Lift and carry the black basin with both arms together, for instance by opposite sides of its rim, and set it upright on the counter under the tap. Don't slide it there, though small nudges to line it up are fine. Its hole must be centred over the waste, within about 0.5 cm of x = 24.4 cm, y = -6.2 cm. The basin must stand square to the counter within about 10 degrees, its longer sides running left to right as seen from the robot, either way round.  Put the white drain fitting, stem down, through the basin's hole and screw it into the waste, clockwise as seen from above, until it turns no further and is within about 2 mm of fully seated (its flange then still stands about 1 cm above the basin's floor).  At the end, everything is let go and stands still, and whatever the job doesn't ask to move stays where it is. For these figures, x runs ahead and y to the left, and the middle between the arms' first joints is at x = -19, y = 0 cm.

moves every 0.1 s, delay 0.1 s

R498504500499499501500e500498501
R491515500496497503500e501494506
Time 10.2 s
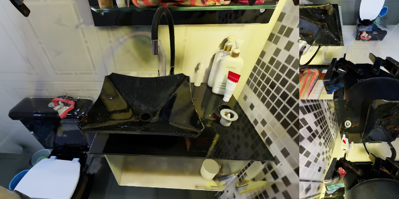C540 R563512344502586551400498506088e576474193 L413514353502588548400501503088e423473203

R482530500492494507500e502487512
R469548499487491511500e503479521
R459562497484488515500e504471530
R453572494481487518500e504465539
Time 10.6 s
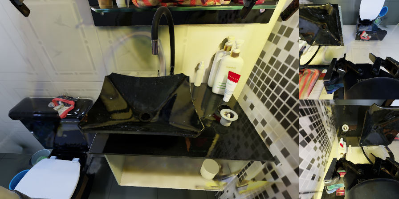C540 R559521343494589544400492501088e576471195 L413514353502588548400501503088e423473203

R450577491480488521500e503462545
R450578486480490522500e502462551
R453576483481492522500e502463554
R457572479482494521500e501467555
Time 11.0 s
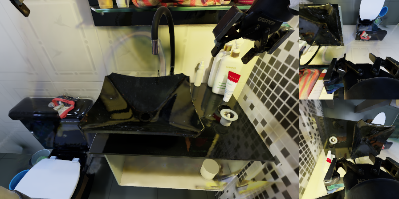C540 R545544338470593523405470494088e577462206 L413514353502588548400501503088e423473203

R463566478484497519500e500471553
R469558478486499516500e499476550
R475548480489501513500e499481543
R481537484492501510500e499486535
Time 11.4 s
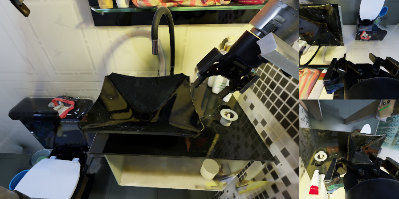C540 R535564330451587506413451498088e577454220 L413514353502588548400501503088e423473203

R486524489495501507500e499491524
R491513495498501504500e499495514
R493504500
R494500502
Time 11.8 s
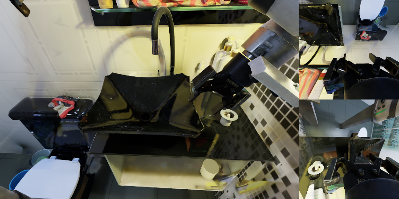C540 R532572326446584500416446502088e577451228 L413514353502588548400501503088e423473203

R495499502
R495499502
R495499502
R496500501
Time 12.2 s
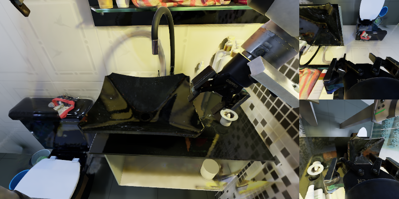C540 R532571327445584500416445503088e577451228 L413514353502588548400501503088e423473203

R497501500
hold
hold
hold
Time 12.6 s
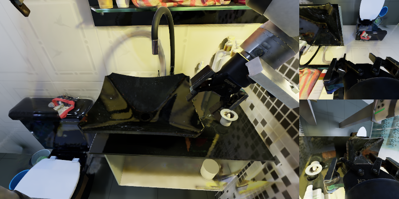C540 R531571327445583501417445502088e577451228 L413514353502588548400501503088e423473203

L501502501499501499500e499498502
L505507502497502496500e495492507
L511515505493505492500e490484517
L519525508488508487500e484473529
L527533511484512482500e478462544
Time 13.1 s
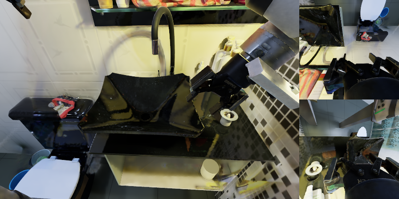C540 R531572327445584501416445502088e577451228 L414516352505589546400504504088e422472204

L533538515480514478500e474453560
L536540518478514475500e473448575
L537542522476514473500e475447590
L537544524476513472500e479450602
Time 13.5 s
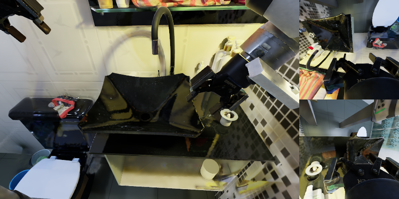C540 R531572327445584501416445502088e577451228 L423529353530591528405527514088e417462216

L535546527476512472500e486455612
L532547530478510473500e494464619
L528548533480507474500e504474622
L523550536483504477500e513485622
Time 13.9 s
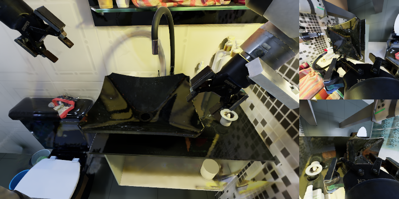C540 R531572327445584501416445502088e577451228 L434543358558582503419557514088e412451243

L517551538486502480500e521495618
L511551540490501484500e528505612
L506550541493500488500e533514603
L501547540496499491500e535520592
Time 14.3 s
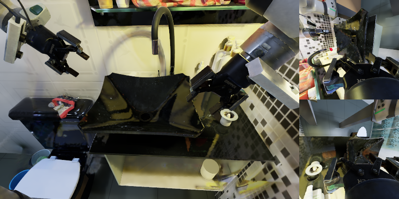C540 R531572327445584501416445502088e577451228 L440558366573568492433574506088e416448273

L497543538499498493500e535524580
L495538535501498496500e536526567
L495531531503499498500e533525554
L495524526503500499500e527522542
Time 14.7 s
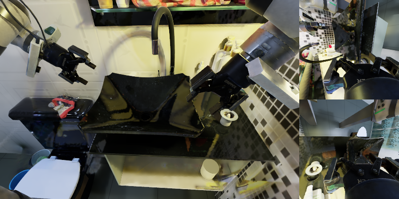C540 R531572327445584501416445502088e577451228 L440572375578562493438578502088e425453295

L496515520e520517529
L498507514e512511518
L499501510
L501497507
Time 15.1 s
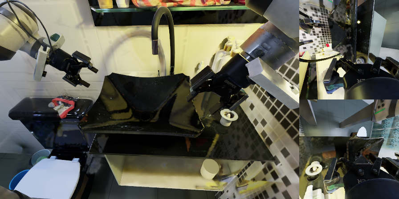C540 R531572327445584501416445502088e577451228 L439577380578563493437578503088e430458304

L501496505
L501497505
L502497504
L501498504
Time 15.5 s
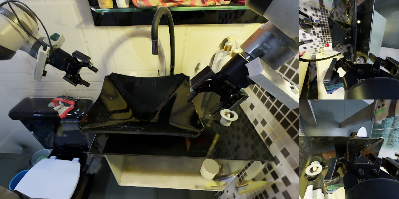C540 R531572327445584501416445502088e577451228 L438577380578562494438578504088e430458304

L501500503
L501502502
L500502501
hold
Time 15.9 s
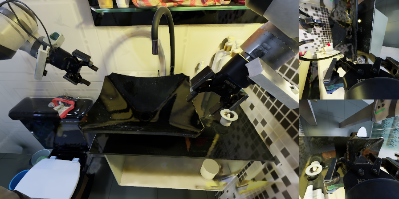C540 R531572327445584501416445502088e577451228 L439576381579561495439579504088e431458305

hold
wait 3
R501503500 L503502499
R502507500 L507504499
R504518500500500500485 L515511498500500500485
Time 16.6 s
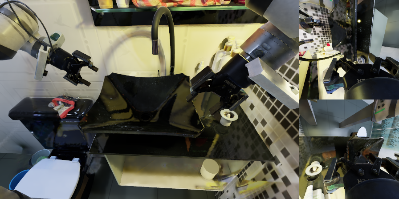C540 R531572327445583501417445502088e577450229 L439577381579562494439579504088e431459305

R506527499500500500485 L522517497500500500485
R505534498499500500474 L527523496500500500474
R503535498499499500488 L528526495500500501488
R500526498499499500489 L519522495500500502490
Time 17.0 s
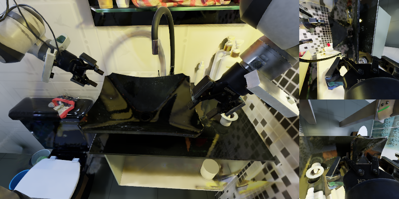C540 R532578327445583503417445502068e576449235 L445580382579560494440580505067e433460306

R496521499499499500491 L515518495500499502491
R492515501499500500491 L513515496500499501492
R492508503500500501492 L509511497501499501491
R491505504 L508509496
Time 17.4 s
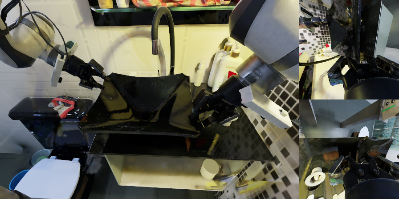C540 R533586326445584501416445503054e575447244 L450584381579561493439579504053e436461308

R492503505 L507508497
R493501505501499500481 L505507497500499501481
R495500505501499500481 L504506497500499501481
R495498504500499500481 L503505497500499501482
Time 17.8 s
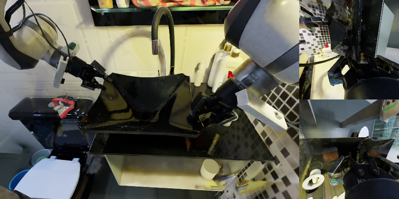C540 R532588326445584501416445503046e575447246 L451585381579561493439579505045e437462308

R495498504 L502505497
R496498504 L502504497
R496498503 L502504497
R496498503 L502503497
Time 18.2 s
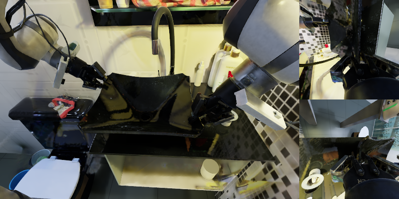C540 R531587326445584501416445502035e575447247 L451586381579561493439579505034e437462309

R498499502 L502501497
L501499498
L500497499
L500496500
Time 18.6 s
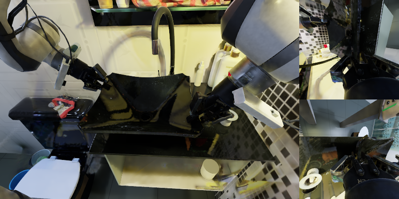C540 R530587327445583501417445502035e575447248 L452588380578562494438578504034e437462309

R501500499500500500466 L500496500501499499466
R500500499500500500466 L500495500501499499466
R500500499500500500467 L500496500501500499467
R500499499500500500482 L500496500500500499483
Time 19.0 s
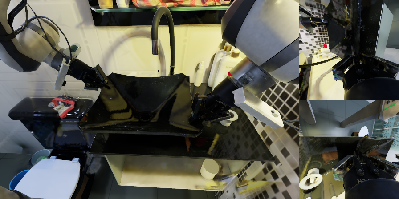C540 R530587327445583501417445502019e575447248 L452588380578562494438579504014e437462308

R500499499500500500481 L499498500500500500490
R500499499500500500481 L499498500500500500490
L499498500500500500490
L499498500
L499498500
L499498500
L499498500
R500497499 L499495500
R500494499 L499493500
R500490499 L499489500
R500486499 L499485500
R500483499 L499481500
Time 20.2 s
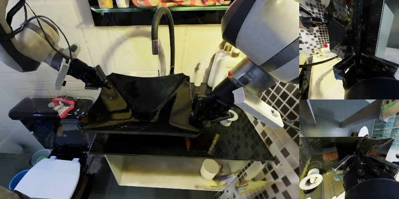C540 R530587327445583501417445503019e575447248 L452587380578562495438579504010e437461308

R500480499e499504469 L499478501
R500480500e499504469 L500477501
R501480500 L501477503
R502481502503500501490 L502477504
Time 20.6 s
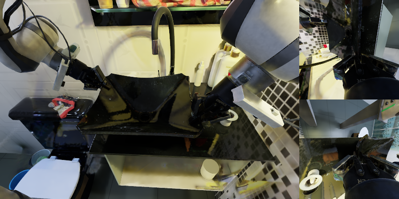C540 R530587326445584499416445504019e575447248 L451588379578563495437578504010e436460307

R502481502503500501490 L503476505
R502481502503500501490 L503476506
R502481502503500501490 L503476506
R502482503504500500490 L503477506
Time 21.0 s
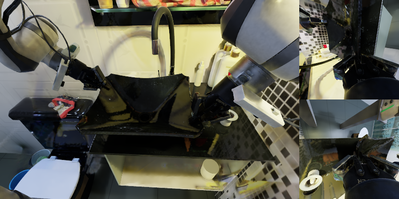C540 R530586326445584498417445504019e574447247 L451587379577563494437578504010e436460306

R502484503504500500490 L502480507
R501488502504500500490 L502485505
R501493501503500500490 L502491504
R501497500 L501497502
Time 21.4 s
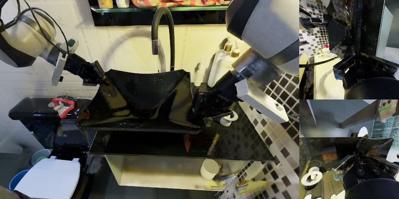C540 R530583327445583501417445503019e574447242 L452582380578562495438578505010e434458304

L500502502
L499504502
R499501502 L498504503
R498501502 L498504503
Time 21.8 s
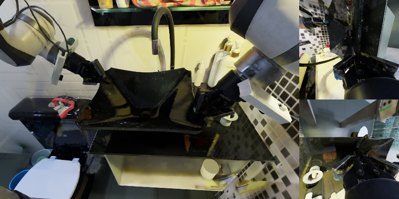C540 R531582326445583502417445503019e575448239 L452581379579561494439579505010e434458303

R498501502 L498504503
R499501502 L498504503
R499501502 L498504503
R499501502 L498504503
R499501502 L498504502
R499501502 L497503502
R499501502 L497503502
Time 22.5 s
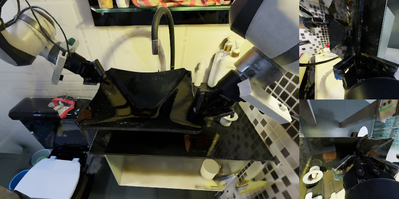C540 R531582326445583502417445503019e575448239 L452581380579561493439579504010e435458304

R499501502 L497502502
R499501502 L498502502
R499501502 L498502502
R503501502 L503500502
R507500502 L508499503500500500490
R516500504500501500490 L518499506
R525501506 L527499509500501500490
R533501508 L536500512
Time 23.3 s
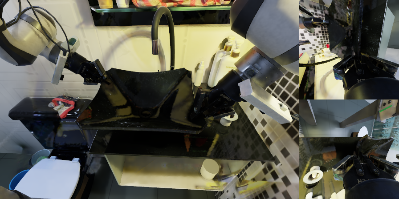C540 R532582326445583502417445503019e575448239 L453581380578562493439579504010e435459304

R538501509500502500490 L542501514501501500490
R540501509 L544502515
R539502509 L543502514501501500490
R537502509500502500490 L541502514
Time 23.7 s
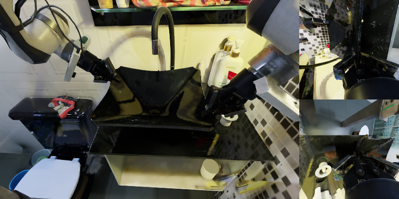C540 R541582329445584503417445504019e575448240 L464581383578562491439579505010e439460305

R536502510 L539502514
R526502508 L527502510
R523503508 L524504509500499500490
R521505508 L522505508
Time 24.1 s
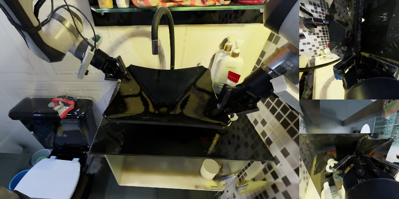C540 R550582330445584504417445506019e576448240 L474581387578561489439579507010e443461306

R518504507 L517505506
R518506507 L518506506
R518506507499500500490 L518507506501499500490
R516506507 L516506506
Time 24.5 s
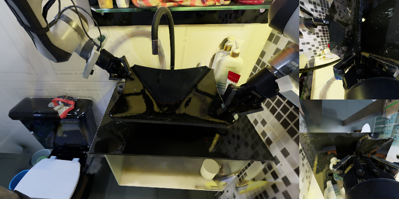C540 R554583331445584505417445506019e576447243 L478582388578561489439579507010e444463307

R516506506 L516506505
R515506506 L515506505
R515506506 L514506504
R514506506 L514506504
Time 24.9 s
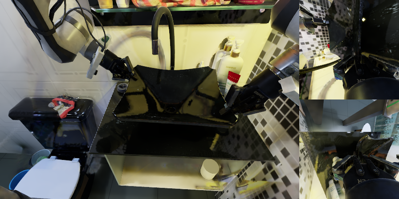C540 R557584332445584505417445507019e576447245 L481583389578561488439579507010e446464308

R514506505 L513505504
R513505505 L513505504
R511504504e497499514 L511504503
R509504504e496499512 L509503502
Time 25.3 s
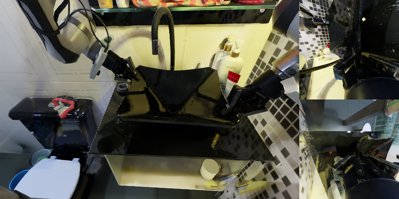C540 R559585332445584505417445507019e576447247 L483584390578561488439579508010e447465309

R507503503 L507503501
R506503503 L505502501
R504503503 L504502501
R503502502 L502502500
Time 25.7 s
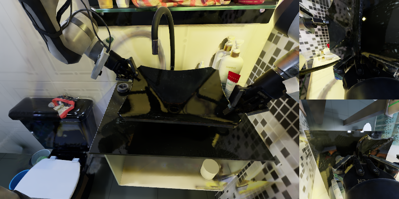C540 R560585333446584505416445507019e576447248 L485585390578561488439579508010e448465309

R501502501
hold
hold
L500498499
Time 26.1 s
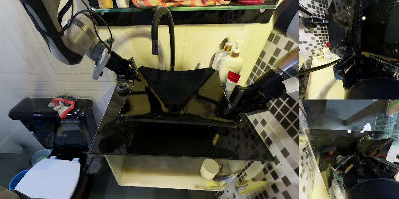C540 R561586334445584504417445507019e576447250 L485586391578562490439579507011e448465309

L501497499
L501497500
L501497499
R499498499 L501497499
R499498499 L501497499
R499498499 L501497499
R499499500 L500499500
R499501502 L499501501
R498502503 L498502502
R497503504 L497504503
R497505504 L497507503
R497507504 L496510503
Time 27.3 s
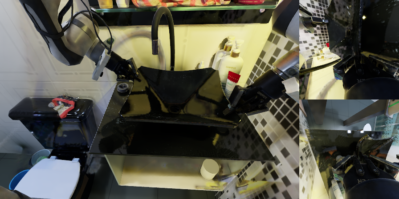C540 R561586333445584503417445506019e576447251 L485586391578562490439579508011e448465309

R497509504 L496512502
R498510504 L497513502
R498511505 L497514503
R498510505 L497513503
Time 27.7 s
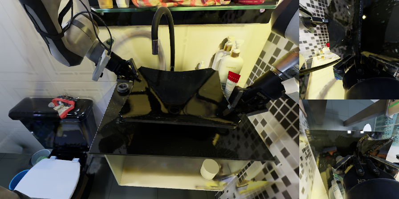C540 R561587333445584503417445506019e576447251 L485586391578561491439579508011e448465309

R498509506 L497512504
R498508506 L497510504
R498507506 L497510504
R498507506 L496510504
R498507506 L496510504
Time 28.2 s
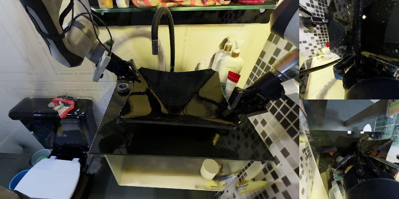C540 R561587333445584502417445506019e576447252 L485587391579561491439579508010e448466310

R498507506 L497510503
R499507505 L497511502
R500506503 L498511499
R502506501 L499511497
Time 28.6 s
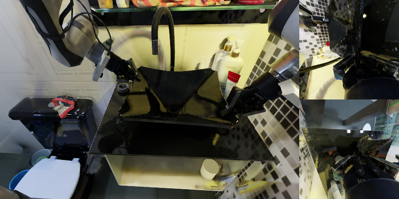C540 R559587334444583504417444506019e576447253 L484586393579561492440580508010e448466310

R503506500 L500511495498502502490
R503506499 L500511494498501502490
R503506499 L500511494498501503490
R503506499 L500511494498501503490
R503506499 L500511494498501503490
R503506499 L500511494498501503490
R503506499 L500511494498501503490
R503506499 L500511494498501503490
R503506499499500499532 L500511494498501503540
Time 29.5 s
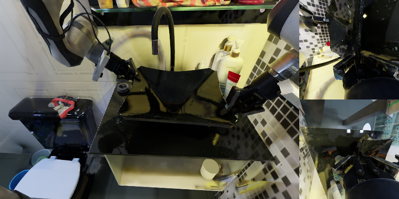C540 R559587335444583504417444506019e576447254 L484586393580560492440580508010e448467311

R503506499499500499532 L500511494498501503540
R503506499499500499532 L500511494498501503540
R500504497499500500522 L500510494499501502528
R498501497499500501509 L500506494499501502515
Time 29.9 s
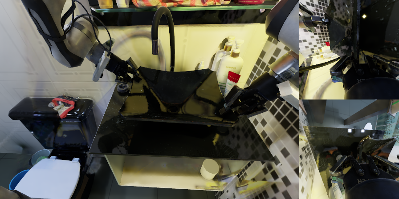C540 R561589335446584504416446506046e576447255 L484588393579561491440579507041e448467312

R497497499 L500502496
R497495500 L500499497
R497495500 L500498498
R498495500 L500498498
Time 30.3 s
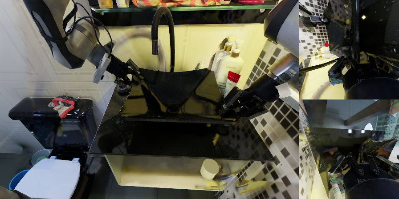C540 R561590335446584503416446506051e576447256 L484590392579561490439579507050e449468312

R498496499 L500497497
R498496499 L499497497
R499496499 L499497497
R499497499 L498497497
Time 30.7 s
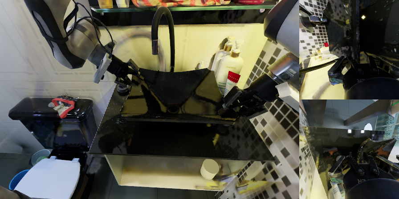C540 R560590335446584503416446506051e576447256 L485590392578562490439579507050e449468312

R499492500500501501506 L494488501501500499506
R499488500501501502506 L489478504502499497506
R500478500501501501521 L478470505501499497521
R501470498501501500515 L469465503501499497515
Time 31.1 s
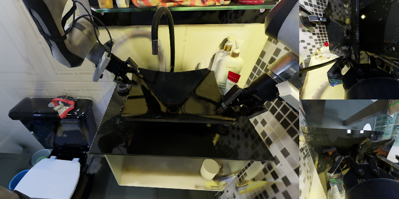C540 R559588335444583503417444506057e576447255 L483588393578562491438578508056e448467311

R501459496501499499525 L460462496500499499524
R502452492500497497512 L454459491501498500511
R506460493501494495513 L455461484501497501511
R510472494502492494500 L459463478502497501500
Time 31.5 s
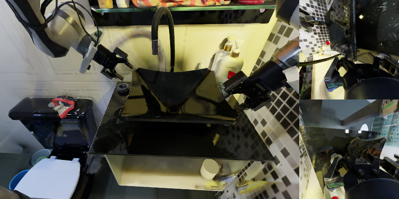C540 R557578336442581503419442504082e575447246 L471579395576565493436576508081e443462307

R512484495503490493500 L464466474503497501500
R512494495501492493500 L477476479503497501500
R514499497501490493500 L479476478503497501500
R515502498502487492500 L477477478503497503500
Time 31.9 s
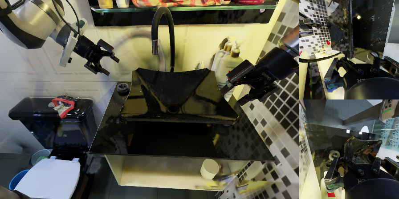C540 R558571335444583503417444496085e574448238 L458570390574567497433574508083e434455298

R515502500503484492500 L472474477503497504500
R514503500502486493500 L479477481503497502500
R514504501502486493500 L479474480503497501500
R514505502502484492500 L476474479503497502500
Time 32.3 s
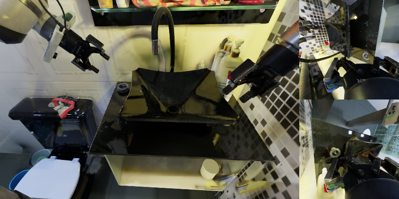C540 R559571336448585500416448484085e574448238 L449565386570572500429570508083e426451288

R515506503502482491500 L472472478504497503500
R513507502501485493500 L479475482504497501500
R512508503500485493500 L478472481504497500500
R513509504501484492500 L474472480504497501500
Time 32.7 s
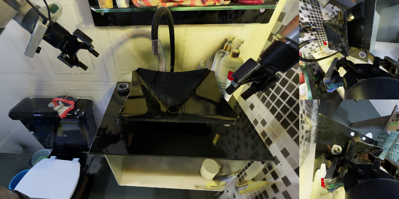C540 R561570336452588498416453471085e574448238 L441559381566575504425566507083e416448277

R514509505501482492500 L468471479504496503500
R512509505500485493500 L476475483504497502500
R512509505500485493500 L477473482504497502505
R512509505501484492500 L476473480504497503505
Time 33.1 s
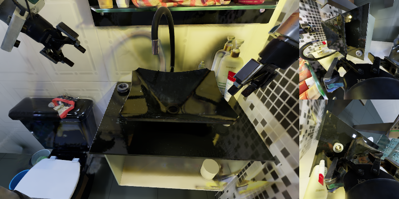C540 R563570337456590496419458459085e574448240 L431552377563578507422562507083e407449265

R513509506501482492500 L471472479504496504500
R511508505501485493500 L477476483504497503500
R512508506501485492500 L476475481504497503500
R513509506501483492500 L475474479504497504500
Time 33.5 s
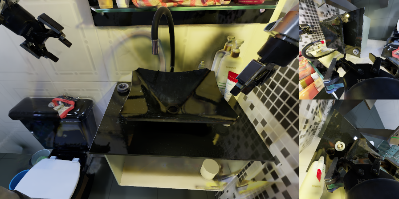C540 R565570338460592494423463448085e574448241 L422546373559580512419558506087e403450254

R513509507502482491500 L472473477503497505500
R515509509503478490500 L475474478503498504500
R516509511504475489500 L479477479502499503500
R516511513505474489500 L489485484
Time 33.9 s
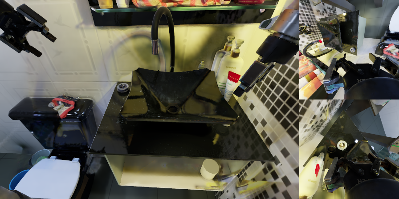C540 R567570339467594491431470435085e574447242 L413540369554583517416554505087e402452245

R516514514506473489500 L497491488
R514520514506473488500 L502496492
R513525513506472488500 L503498493
R511529512505472488500 L503498493
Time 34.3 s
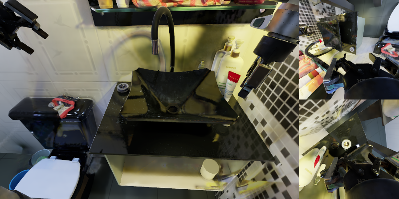C540 R570571342477597492446481418085e574447244 L411537367553583518415553506087e401453241

R510531511505472488500 L502498493
R510532510505473489500 L501498494
R510530508505475490500 L500498495
R509526506504479491500 L500499497
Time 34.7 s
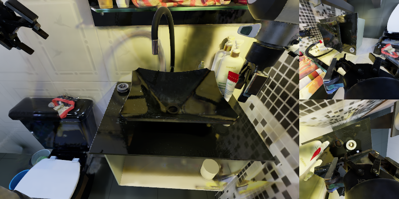C540 R572577345487599494467490406085e574447249 L411537366553583517415553505087e402453241

R508523504503482492500
R507520504503483493500
R506519504503484493500
R506518503503485493500
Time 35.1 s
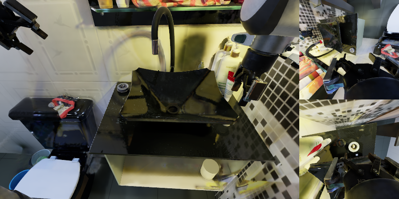C540 R573581346493600497481496402085e574447252 L411537365553583517415553505087e402453240

R505516502502488494500
R504516502502489495500
R504515502502489495500
R504514502501490495500
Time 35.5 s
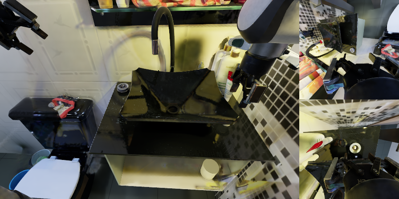C540 R574583347496600499490499401085e574447254 L411537365553583517415553505087e402453240

R503513500500492496500
R503511500500494496500
R503510500500495497500
R503510501500495497500
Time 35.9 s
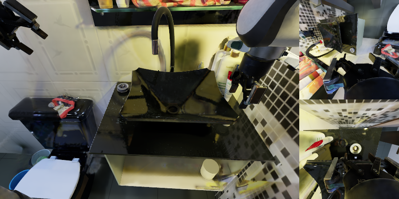C540 R574584347497600500493499400085e574447254 L411537365553583517415553505087e402453240

R503510500500495497500
R502509500500496497500
R501507500
R501503500
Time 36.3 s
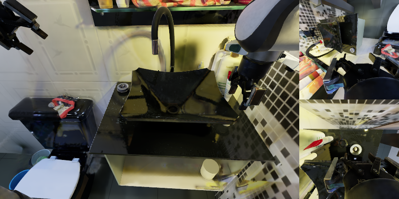C540 R574586347500600500497500400085e574447256 L411537365553583517415553505087e402453240

hold
R502498501
R502497501
R502497501
R502497501
R501497501
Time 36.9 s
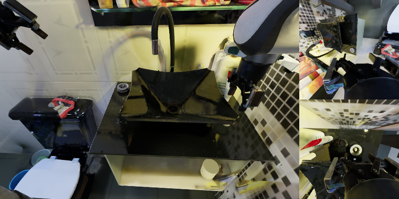C540 R574587347500600500498500400085e574447257 L411537365553583517415553505087e402453240

R500497501
R500497501
R500497501
R499503500
R499508499
R498522498500499500500
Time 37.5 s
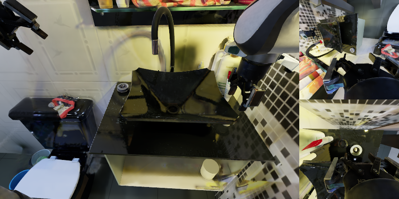C540 R574587348500600500498500400085e574447258 L411537365553583517415553505087e402453240

R498535496500498500500
R498544494499497501500
R498547494498498501500
R499538495498498501500
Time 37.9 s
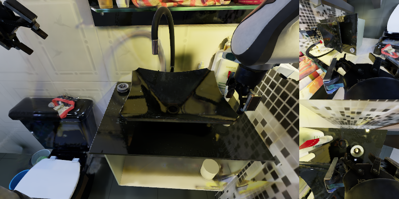C540 R574593348501600502499502400085e575447262 L412537365553583517415553506087e402453240

R500529497
R500518498498499500490
R501510499499499500490
R501506500499499500490
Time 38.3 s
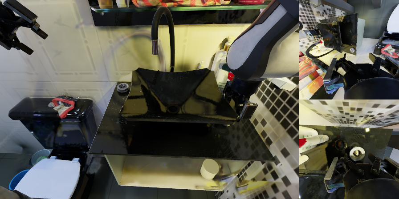C540 R574600347500600500501500400080e575448270 L412537365553583517415553506087e402453240

R500505500
R500505500
R500505500
R500505500
R500505500
R500504501
R500503501
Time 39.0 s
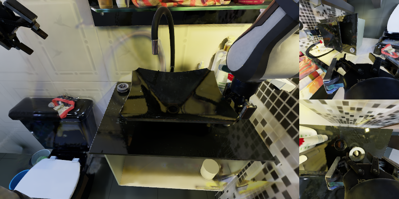C540 R574601346500600500501500400075e575448271 L411537365553583517415553506087e402453240

R501501501500500500460
R501500501500500500460
R501499500500500500460
R501499499500500500460
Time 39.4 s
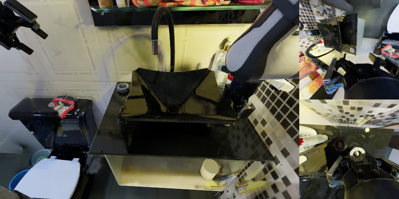C540 R574602347500600500501500400063e576449272 L411537365553583517415553506087e402453240

R500500499500500500460
R500499499500500500460
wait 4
R501496499
R502493499
R508482501500498500490
R513470502
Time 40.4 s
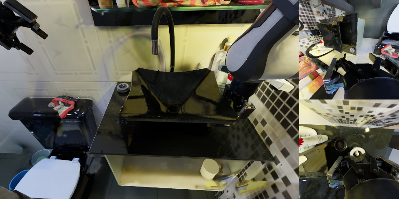C540 R574602347500600500501500400063e576449272 L411537365553583517415553506087e402453240

R518454504500493500490
R520442504501489500490
R516436502502484501490
R510436498502481501490
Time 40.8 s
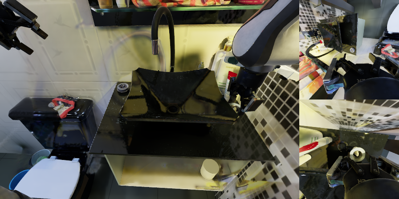C540 R579593349501600498508498400063e576448265 L411537365553583517415553506087e402453240

R502439495502477501490
R497443494501475501490
R491448494501474501490
R487452495501473501490
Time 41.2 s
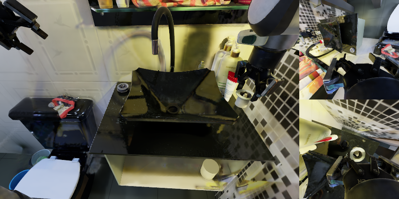C540 R582577349501600499530499405063e575447251 L411537365553583517415553506087e402453240

R479461495501473501490
R473469495501473501490
R466477495500472501490
R461482494500472501490
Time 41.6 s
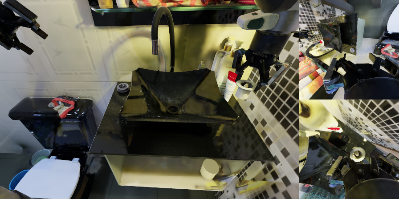C540 R577568349501600500554499416063e575447244 L411537365553583517415553506087e402453240

R459485495500472501490
R458486495500472501490
R456490494500472501490
R455494494500473501490
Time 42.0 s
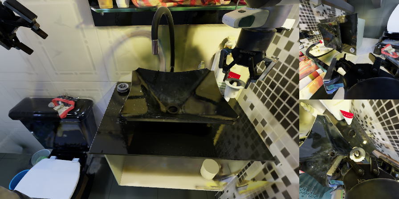C540 R566566349501600499575499433063e576447243 L411537365553583517415553506087e402453240

R453503494500473501490
R452511495500474502490
R464511497500481502490
R463518498499482502490
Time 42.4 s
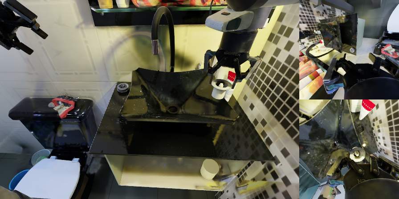C540 R554566348502600500589498455063e576447243 L411537365553583517415553506087e402453240

R462523498499481502490
R466520499499484502490
R464522498499483502490
R465520499499483503490
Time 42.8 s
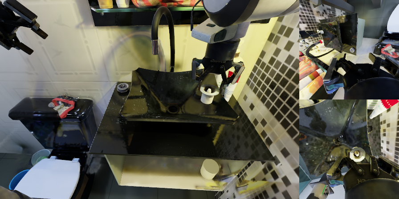C540 R546572347502600500596498470063e575447248 L411537365553583517415553506087e402453240

R465519499499484503490
R472513500499489503490
R474511500499490502490
R476509501499491502490
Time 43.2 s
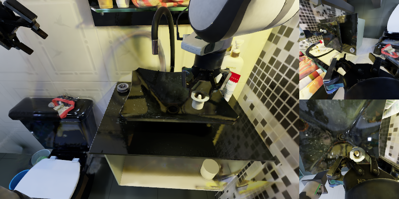C540 R539577347502600500599498484063e574447254 L411537365553583517415553506087e402453240

R477508501499491502490
R478507501499492502490
R480506502499493502490
R481505502500494502490
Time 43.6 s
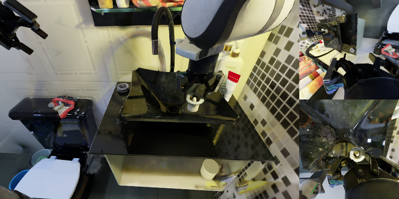C540 R535580346502600500600498491063e573447257 L411537365553583517415553506087e402453240

R482505502500494502490
R482505501500494502490e501501513
R483505501499494502490e501501513
R487503501499495502490
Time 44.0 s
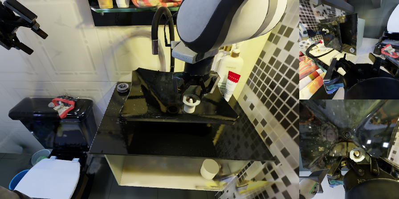C540 R532581346501600500600499496063e572447258 L411537365553583517415553506087e402453240

R491502503499497501490
R494501504
R494500504
R494500503
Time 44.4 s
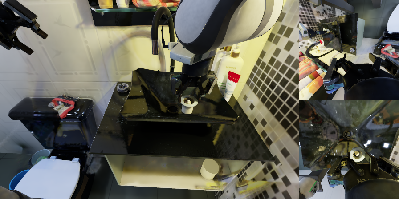C540 R531582346501600500600499497063e572447260 L411537365553583517415553506087e402453240

R495500503
R495501502
R497501502
hold
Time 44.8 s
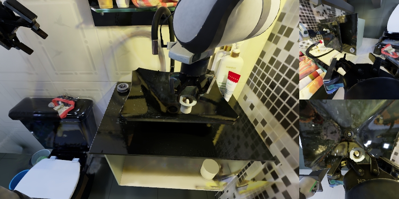C540 R530582347500600500600500499063e572447261 L411537365553583517415553506087e402453240

hold
hold
hold
hold
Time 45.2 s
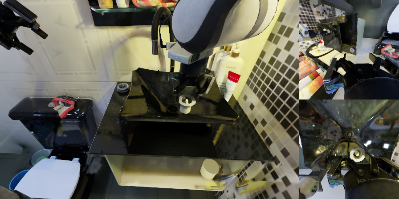C540 R529582347500600499600500499063e572447262 L411537365553583517415553506087e402453240

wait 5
R499502503
R497505507
R492514518
R488522528
R485530536
R485533538
R488530533
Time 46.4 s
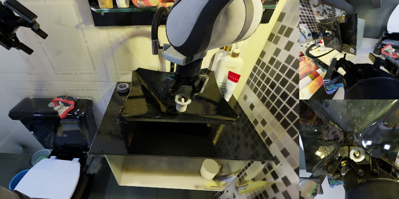C540 R526586353500600500600500499063e569449269 L411537365553583517415553506087e402453240

R490526528
R492520524
R493515521
R494512517
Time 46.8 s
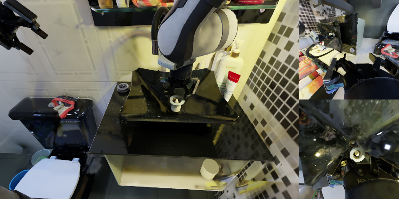C540 R523593361500600499600500499063e564452280 L411537365553583517415553506087e402453240

R496511514
R497511511
R498511509
R499508507
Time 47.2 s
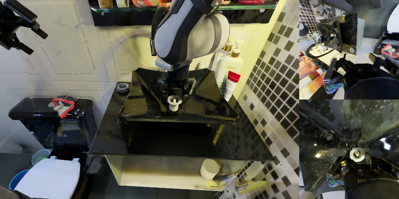C540 R522596364500600499600500500063e562454285 L411537365553583517415553506087e402453240

R499508505
R500509503
R500508502
R500507502e504503508
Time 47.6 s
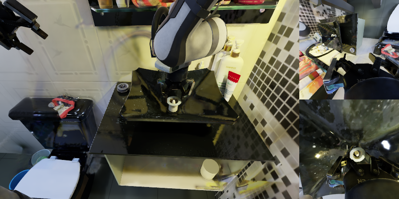C540 R522598365500600499600500500063e561455287 L411537365553583517415553505087e402453240

R500505502e505502507
R500504502
R500503502
R499502501
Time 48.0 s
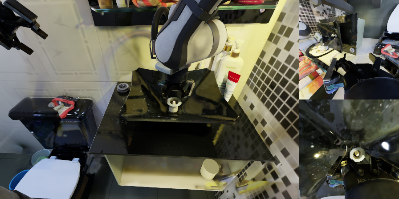C540 R522599365501600499600500501063e562456288 L411537365553583517415553505087e402453240

R498502501
R498502500
hold
hold
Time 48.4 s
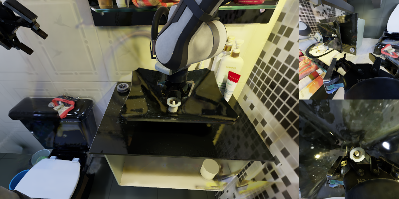C540 R522600365500600499600500499063e562456288 L411537365553583517415553505087e402453240

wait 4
R501501500
R502502501
R502503502
R502505502
R501506502
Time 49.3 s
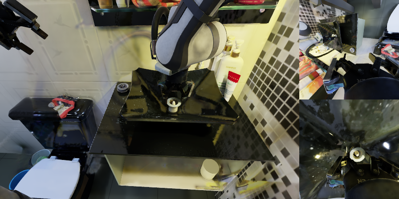C540 R522600365500600499600500499063e562456289 L411537365553583517415553505087e402453240

R501508501
R501509501
R501510500
R501510500e504504510
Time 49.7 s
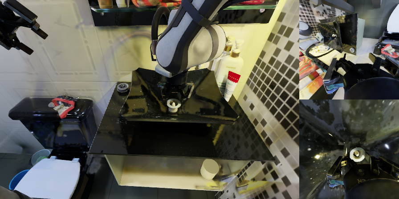C540 R522602365500600499600500499063e562457291 L411537365553583517415553505087e402453240

R501509501e505504509
R501508501
R500508499
R500506499
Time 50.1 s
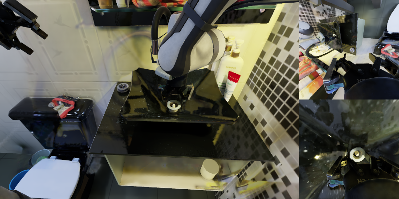C540 R522605366500600500600500499063e563458293 L411537365553583517415553505087e402453240

R500504499
R500504499
R500504499
R500504499
R500504499
R500504499
R500504499
R500504499
R500504499
R500504499
R500504499
R500504499
R500503499500504500490
R500503499500508500490
R500503499500514500490
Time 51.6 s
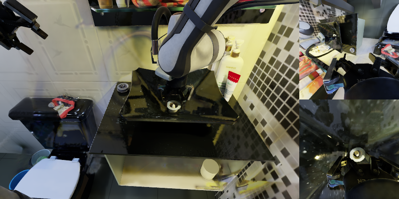C540 R522605366500600500600500497063e563458293 L411537365553583517415553505087e402453240

R500503499500518500490
R500503499500521500490
R500503499500523500490
R500503499500524500490
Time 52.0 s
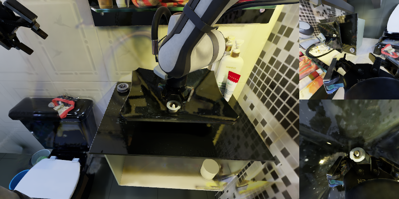C540 R522605366501600500598499479063e563458293 L411537365553583517415553505087e402453240

R501503499500525501490
R501503499500526501490
R501503499500526501490
R501503498500527501490
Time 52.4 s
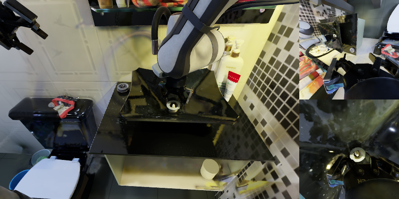C540 R522605366502600500590499456063e562458293 L411537365553583517415553505087e402453240

R501503498500526502490
R501502498500526502490
R501501498500526502490
R500500498500519502490
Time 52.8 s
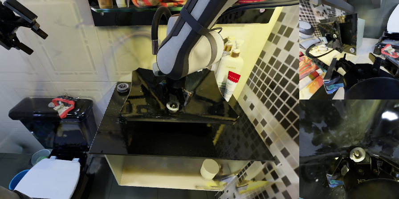C540 R522606366502600500576499434063e561458293 L411537365553583517415553505087e402453240

R500499498500511502490
R500499498499506502490
R500499498499504502490
R500499498500504502490
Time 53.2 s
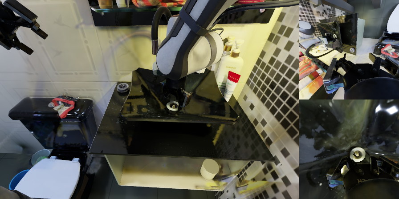C540 R522606366502600500569499427063e560459293 L411537365553583517415553505087e402453240

R500499498500504502490
R500499498500504502490
R500499498500504502490
R500499498500503502490
R500499498500503502490
R500499498500503502490
R500499498500503502490
R500499498500503502490
R500499498500506502490
R500499498500509502490
R500499498500515502490
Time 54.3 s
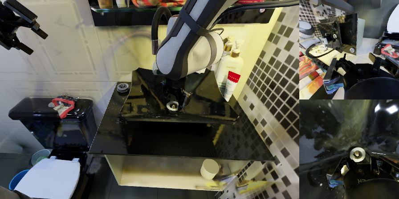C540 R522606366502600500567499426063e560459293 L411537365553583517415553505087e402453240

R500499498500520502490
R500499498500524502490
R500499498500526502490
R500499498500528502490
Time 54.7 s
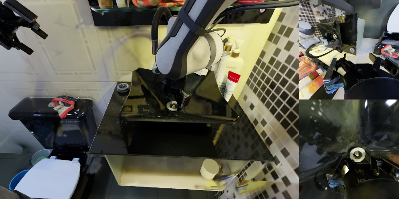C540 R523606366502600500553499415063e560459293 L411537365553583517415553505087e402453240

R500499498500528502490
R500500500500500500490
R500500500500500500490
R500500500500495500490
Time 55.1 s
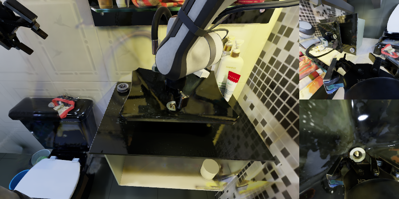C540 R523606365502600500541499409063e559459293 L411537365553583517415553505087e402453240

R500500500500497500490
R500500500500497500490
R500500500500501501490
R500500499500505503490
R500499499500512503490
R500499499500519503490
R500499498500524503490
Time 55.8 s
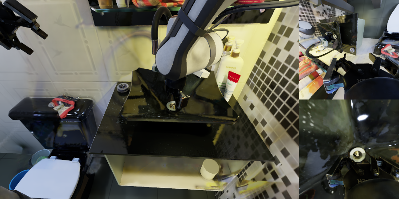C540 R523606365502600500538499407063e559459293 L411537365553583517415553505087e402453240

R500499498500526502490
R500499498500527502490
R500499498500527502490
R500500500500500500490
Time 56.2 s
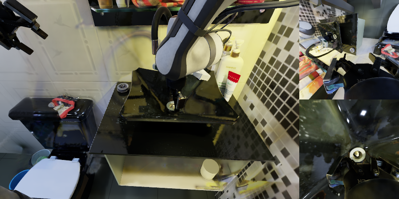C540 R523606365502600500522499402063e559459293 L411537365553583517415553505087e402453240

R500500500500500500490
R500500500500495500490
R500500500500497500490
R500500500500497500490
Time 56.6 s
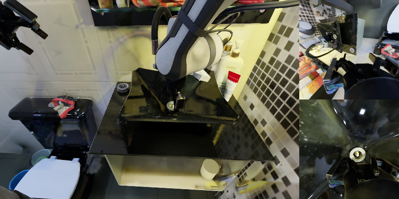C540 R523606365502600500517499401063e559459293 L411537365553583517415553505087e402453240

R500500500500501501490
R500499499500505502490
R500499499500512502490
R500499498500519502490
R500499498500523502490
R500499498500526502490
R500500500500500500490
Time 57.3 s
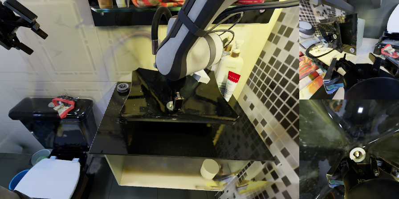C540 R523606365502600500505500400063e559459293 L411537365553583517415553505087e402453240

R500500500500500500490
R499499505500495500490
R499499505500497500490
R499499505500497500490
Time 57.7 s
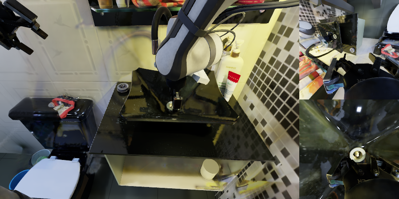C540 R523606365502600500501500400063e559459293 L411537365553583517415553505087e402453240

R499499504500501501490
R499499504500505502490
R499499504500512502490
R499499503500518502490
R499499503500523502490
R499499502500525502490
R499499502501526502490
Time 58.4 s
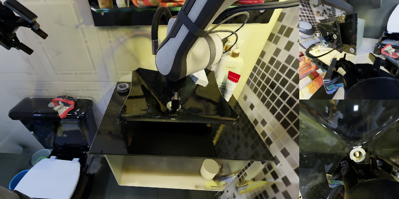C540 R523607365502600499485500401064e559459293 L411537365553583517415553505087e402453240

R499499502501527502490
R500500500500500500490
R500500500500500500490
R500500500500495500490
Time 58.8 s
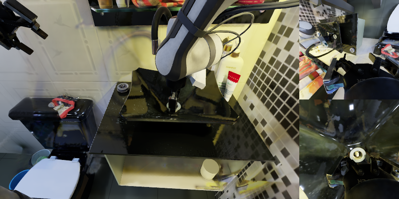C540 R523607365502600499472500404064e559459293 L411537365553583517415553505087e402453240

R501495502500497500490
R501495502500497500490
R501496502500501501490
R501496501500505502490
R501496501500512502490
R501496500500518502490
R501496500500522502490
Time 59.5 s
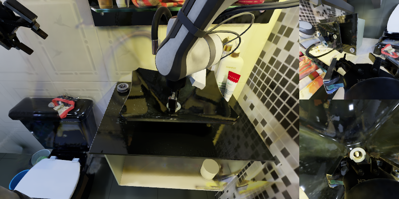C540 R523607365502600499470500405064e559459293 L411537365553583517415553505087e402453240

R500500500500500500490
R500500500500500500490
R500500500500496500490
hold
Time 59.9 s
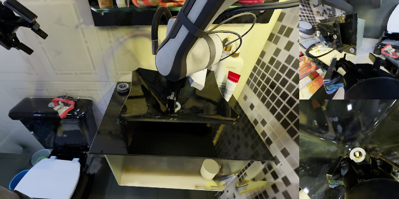C540 R523607365502600500464500407064e559459293 L411537365553583517415553505087e402453240

hold
R500500500500501501490
R500500499500505503490
R500501499500512503490
R500501498500519503490
R500501498501525502490
R500500497501527502490
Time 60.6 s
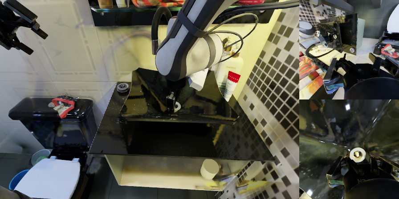C540 R523607365502600499456500410064e559459293 L411537365553583517415553505087e402453240

R500500497501528502490
R500500497501529502490
R500500497500529502490
R500500497500529502490
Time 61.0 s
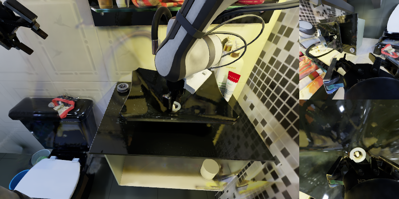C540 R522607365502600500435501424064e558459292 L411537365553583517415553505087e402453240

R500500497500529502490
R500499497500529502490
R500499497500529502490
R500499496500532502490
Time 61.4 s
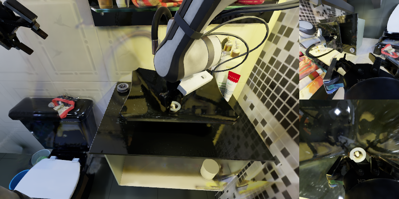C540 R522607365502600500419502442064e557459292 L411537365553583517415553505087e402453240

R500499496500525502490
R500499496500518503490
R501499496499513503490
R501499495499510503490
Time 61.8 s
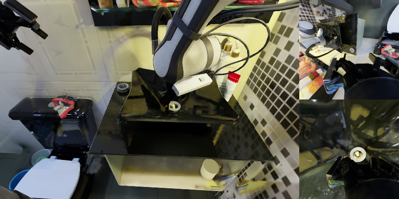C540 R522607365502600501410502456064e556459292 L411537365553583517415553505087e402453240

R501499495499509502490
R501499495499508502490
R501499495500507502490
R501499495500505501490
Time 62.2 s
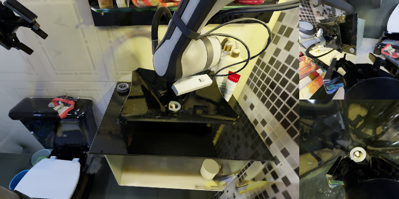C540 R522607365501600500408501460064e556459292 L411537365553583517415553505087e402453240

R501499495
R501499495
R501499495
R501499495
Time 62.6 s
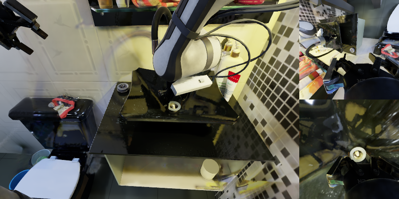C540 R522607366500600501407500464064e556459291 L411537365553583517415553505087e402453240

R501499495
R501499494499504500490
R501499493498508501490
R501499492498514501490
R501499491498519500490
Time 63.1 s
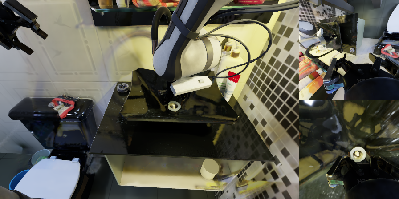C540 R522607366500600500405500468064e555459291 L411537365553583517415553505087e402453240

R501499490499523500490
R501499490499526500490
R501499490499526500490
R501499491499525500490
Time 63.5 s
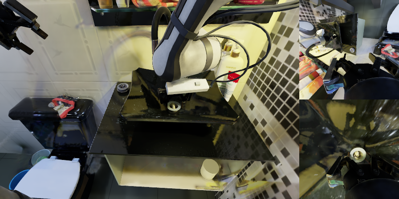C540 R522607365500600500400500490064e555459291 L411537365553583517415553505087e402453240

R500499491499525500490
R500498492499526500490
R500498493499518500490
R500498493498510500490
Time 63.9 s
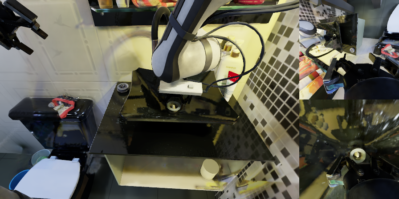C540 R522608364500600501401500516064e553459290 L411537365553583517415553505087e402453240

R501498494498504501490
R501498494
R501498494
R501498494
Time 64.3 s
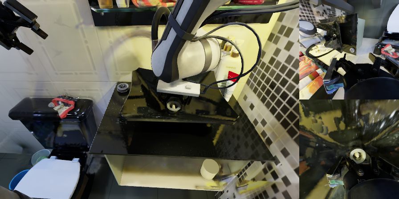C540 R522608364500600500402500522064e553459290 L411537365553583517415553505087e402453240

R501498494
R501498494
R501498494
R501498494
R501498494
R501498494
R501498494
R501498494499504500490
R501499495499507500490
R501499495499513500490
R501499495499518500490
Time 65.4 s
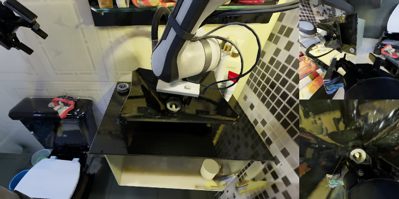C540 R522608364499600500403499525064e553459290 L411537365553583517415553505087e402453240

R501499495499522500490
R501499497499524499490
R502499498499517499490
R503499499499510499490
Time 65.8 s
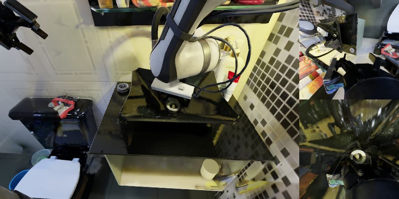C540 R521608363499600500411500545064e552459289 L411537365553583517415553505087e402453240

R504499500499504500490
R505499500
R505499500
R505499501
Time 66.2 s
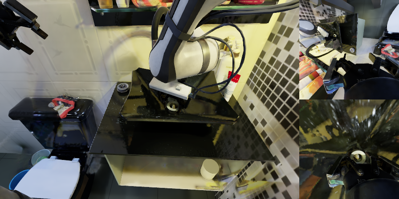C540 R521608363499600499414499550063e552459289 L411537365553583517415553505087e402453240

R505499501
R505499501
R505499501
R505499501
R505499501
R505499501
R505499501
R505499501500500499514
R505499501500500499507
R505499501500500499507
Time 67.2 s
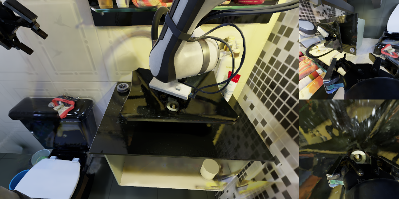C540 R521608363499600499414499551065e552459289 L411537365553583517415553505087e402453240

R504499501
R500498501
hold
hold
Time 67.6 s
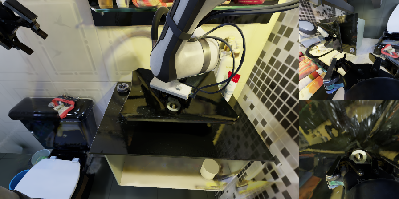C540 R522608363499600499415500552070e552459289 L411537365553583517415553505087e402453240

hold
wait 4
R501496500
R501494500
R501484498500498500506
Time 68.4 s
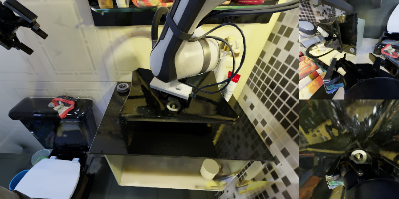C540 R522608363500600499414500551070e552459288 L411537365553583517415553505087e402453240

R502475497500498500506
R506459488500499500512
R507444479500500501507
R512431466500501502512
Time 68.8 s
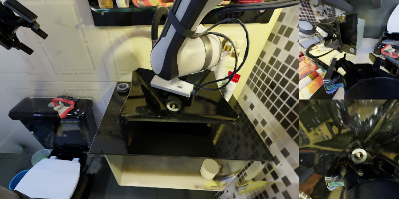C540 R523604363502600499413502549079e554457286 L411537365553583517415553505087e402453240

R513423457501501503506
R505440464502501504507
R501440464503501504500
R501441466503501503500
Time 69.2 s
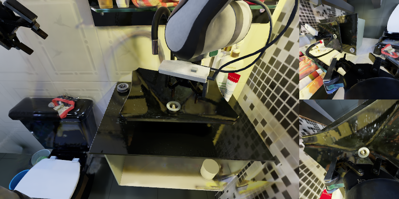C540 R530587354502600497413503549088e568449272 L411537365553583517415553505087e402453240

R500447473502501502500
R498453479503501502500
R495466488503501502500
R493479494504501502500
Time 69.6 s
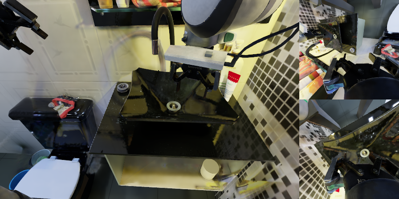C540 R532575346501600496413503549088e580447261 L411537365553583517415553505087e402453240

R493487498504501501500
R493491500503502500500
R493491502503502500500
R492490503504501500500
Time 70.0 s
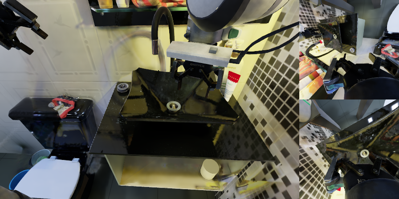C540 R532573345500600496413502549088e582447258 L411537365553583517415553505087e402453240

R493491503503501501500
R495492503503501501500
R498494503
R499497503
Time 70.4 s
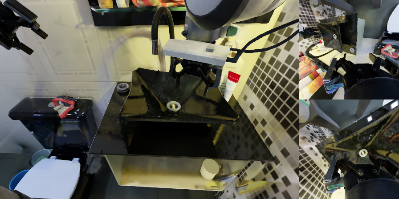C540 R530571345500600499413501550088e582447256 L411537365553583517415553505087e402453240

hold
hold
R500502500
R500502499
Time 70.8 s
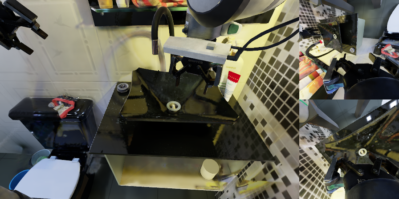C540 R530570345500600500414500550088e583447256 L411537365553583517415553506087e402453240

R500502499
R500502499
R500502499
R500502500
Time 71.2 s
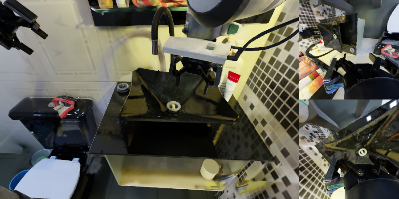C540 R530570345500600500414500550088e583447256 L411537365553583517415553506087e402453240

hold
hold
hold
hold
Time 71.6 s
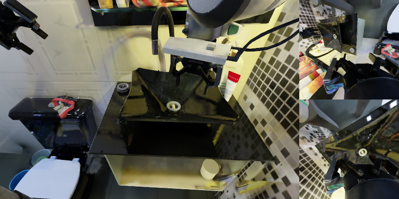C540 R530570345500600500414500550088e583447256 L411537365553583517415553506087e402453240

hold
hold
hold
hold
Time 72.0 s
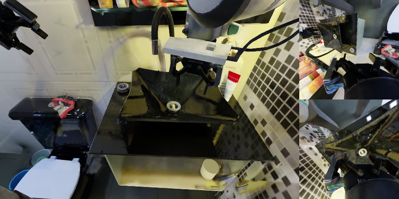C540 R530570345500600500414500550088e583447256 L411537365553583517415553506087e402453240

done
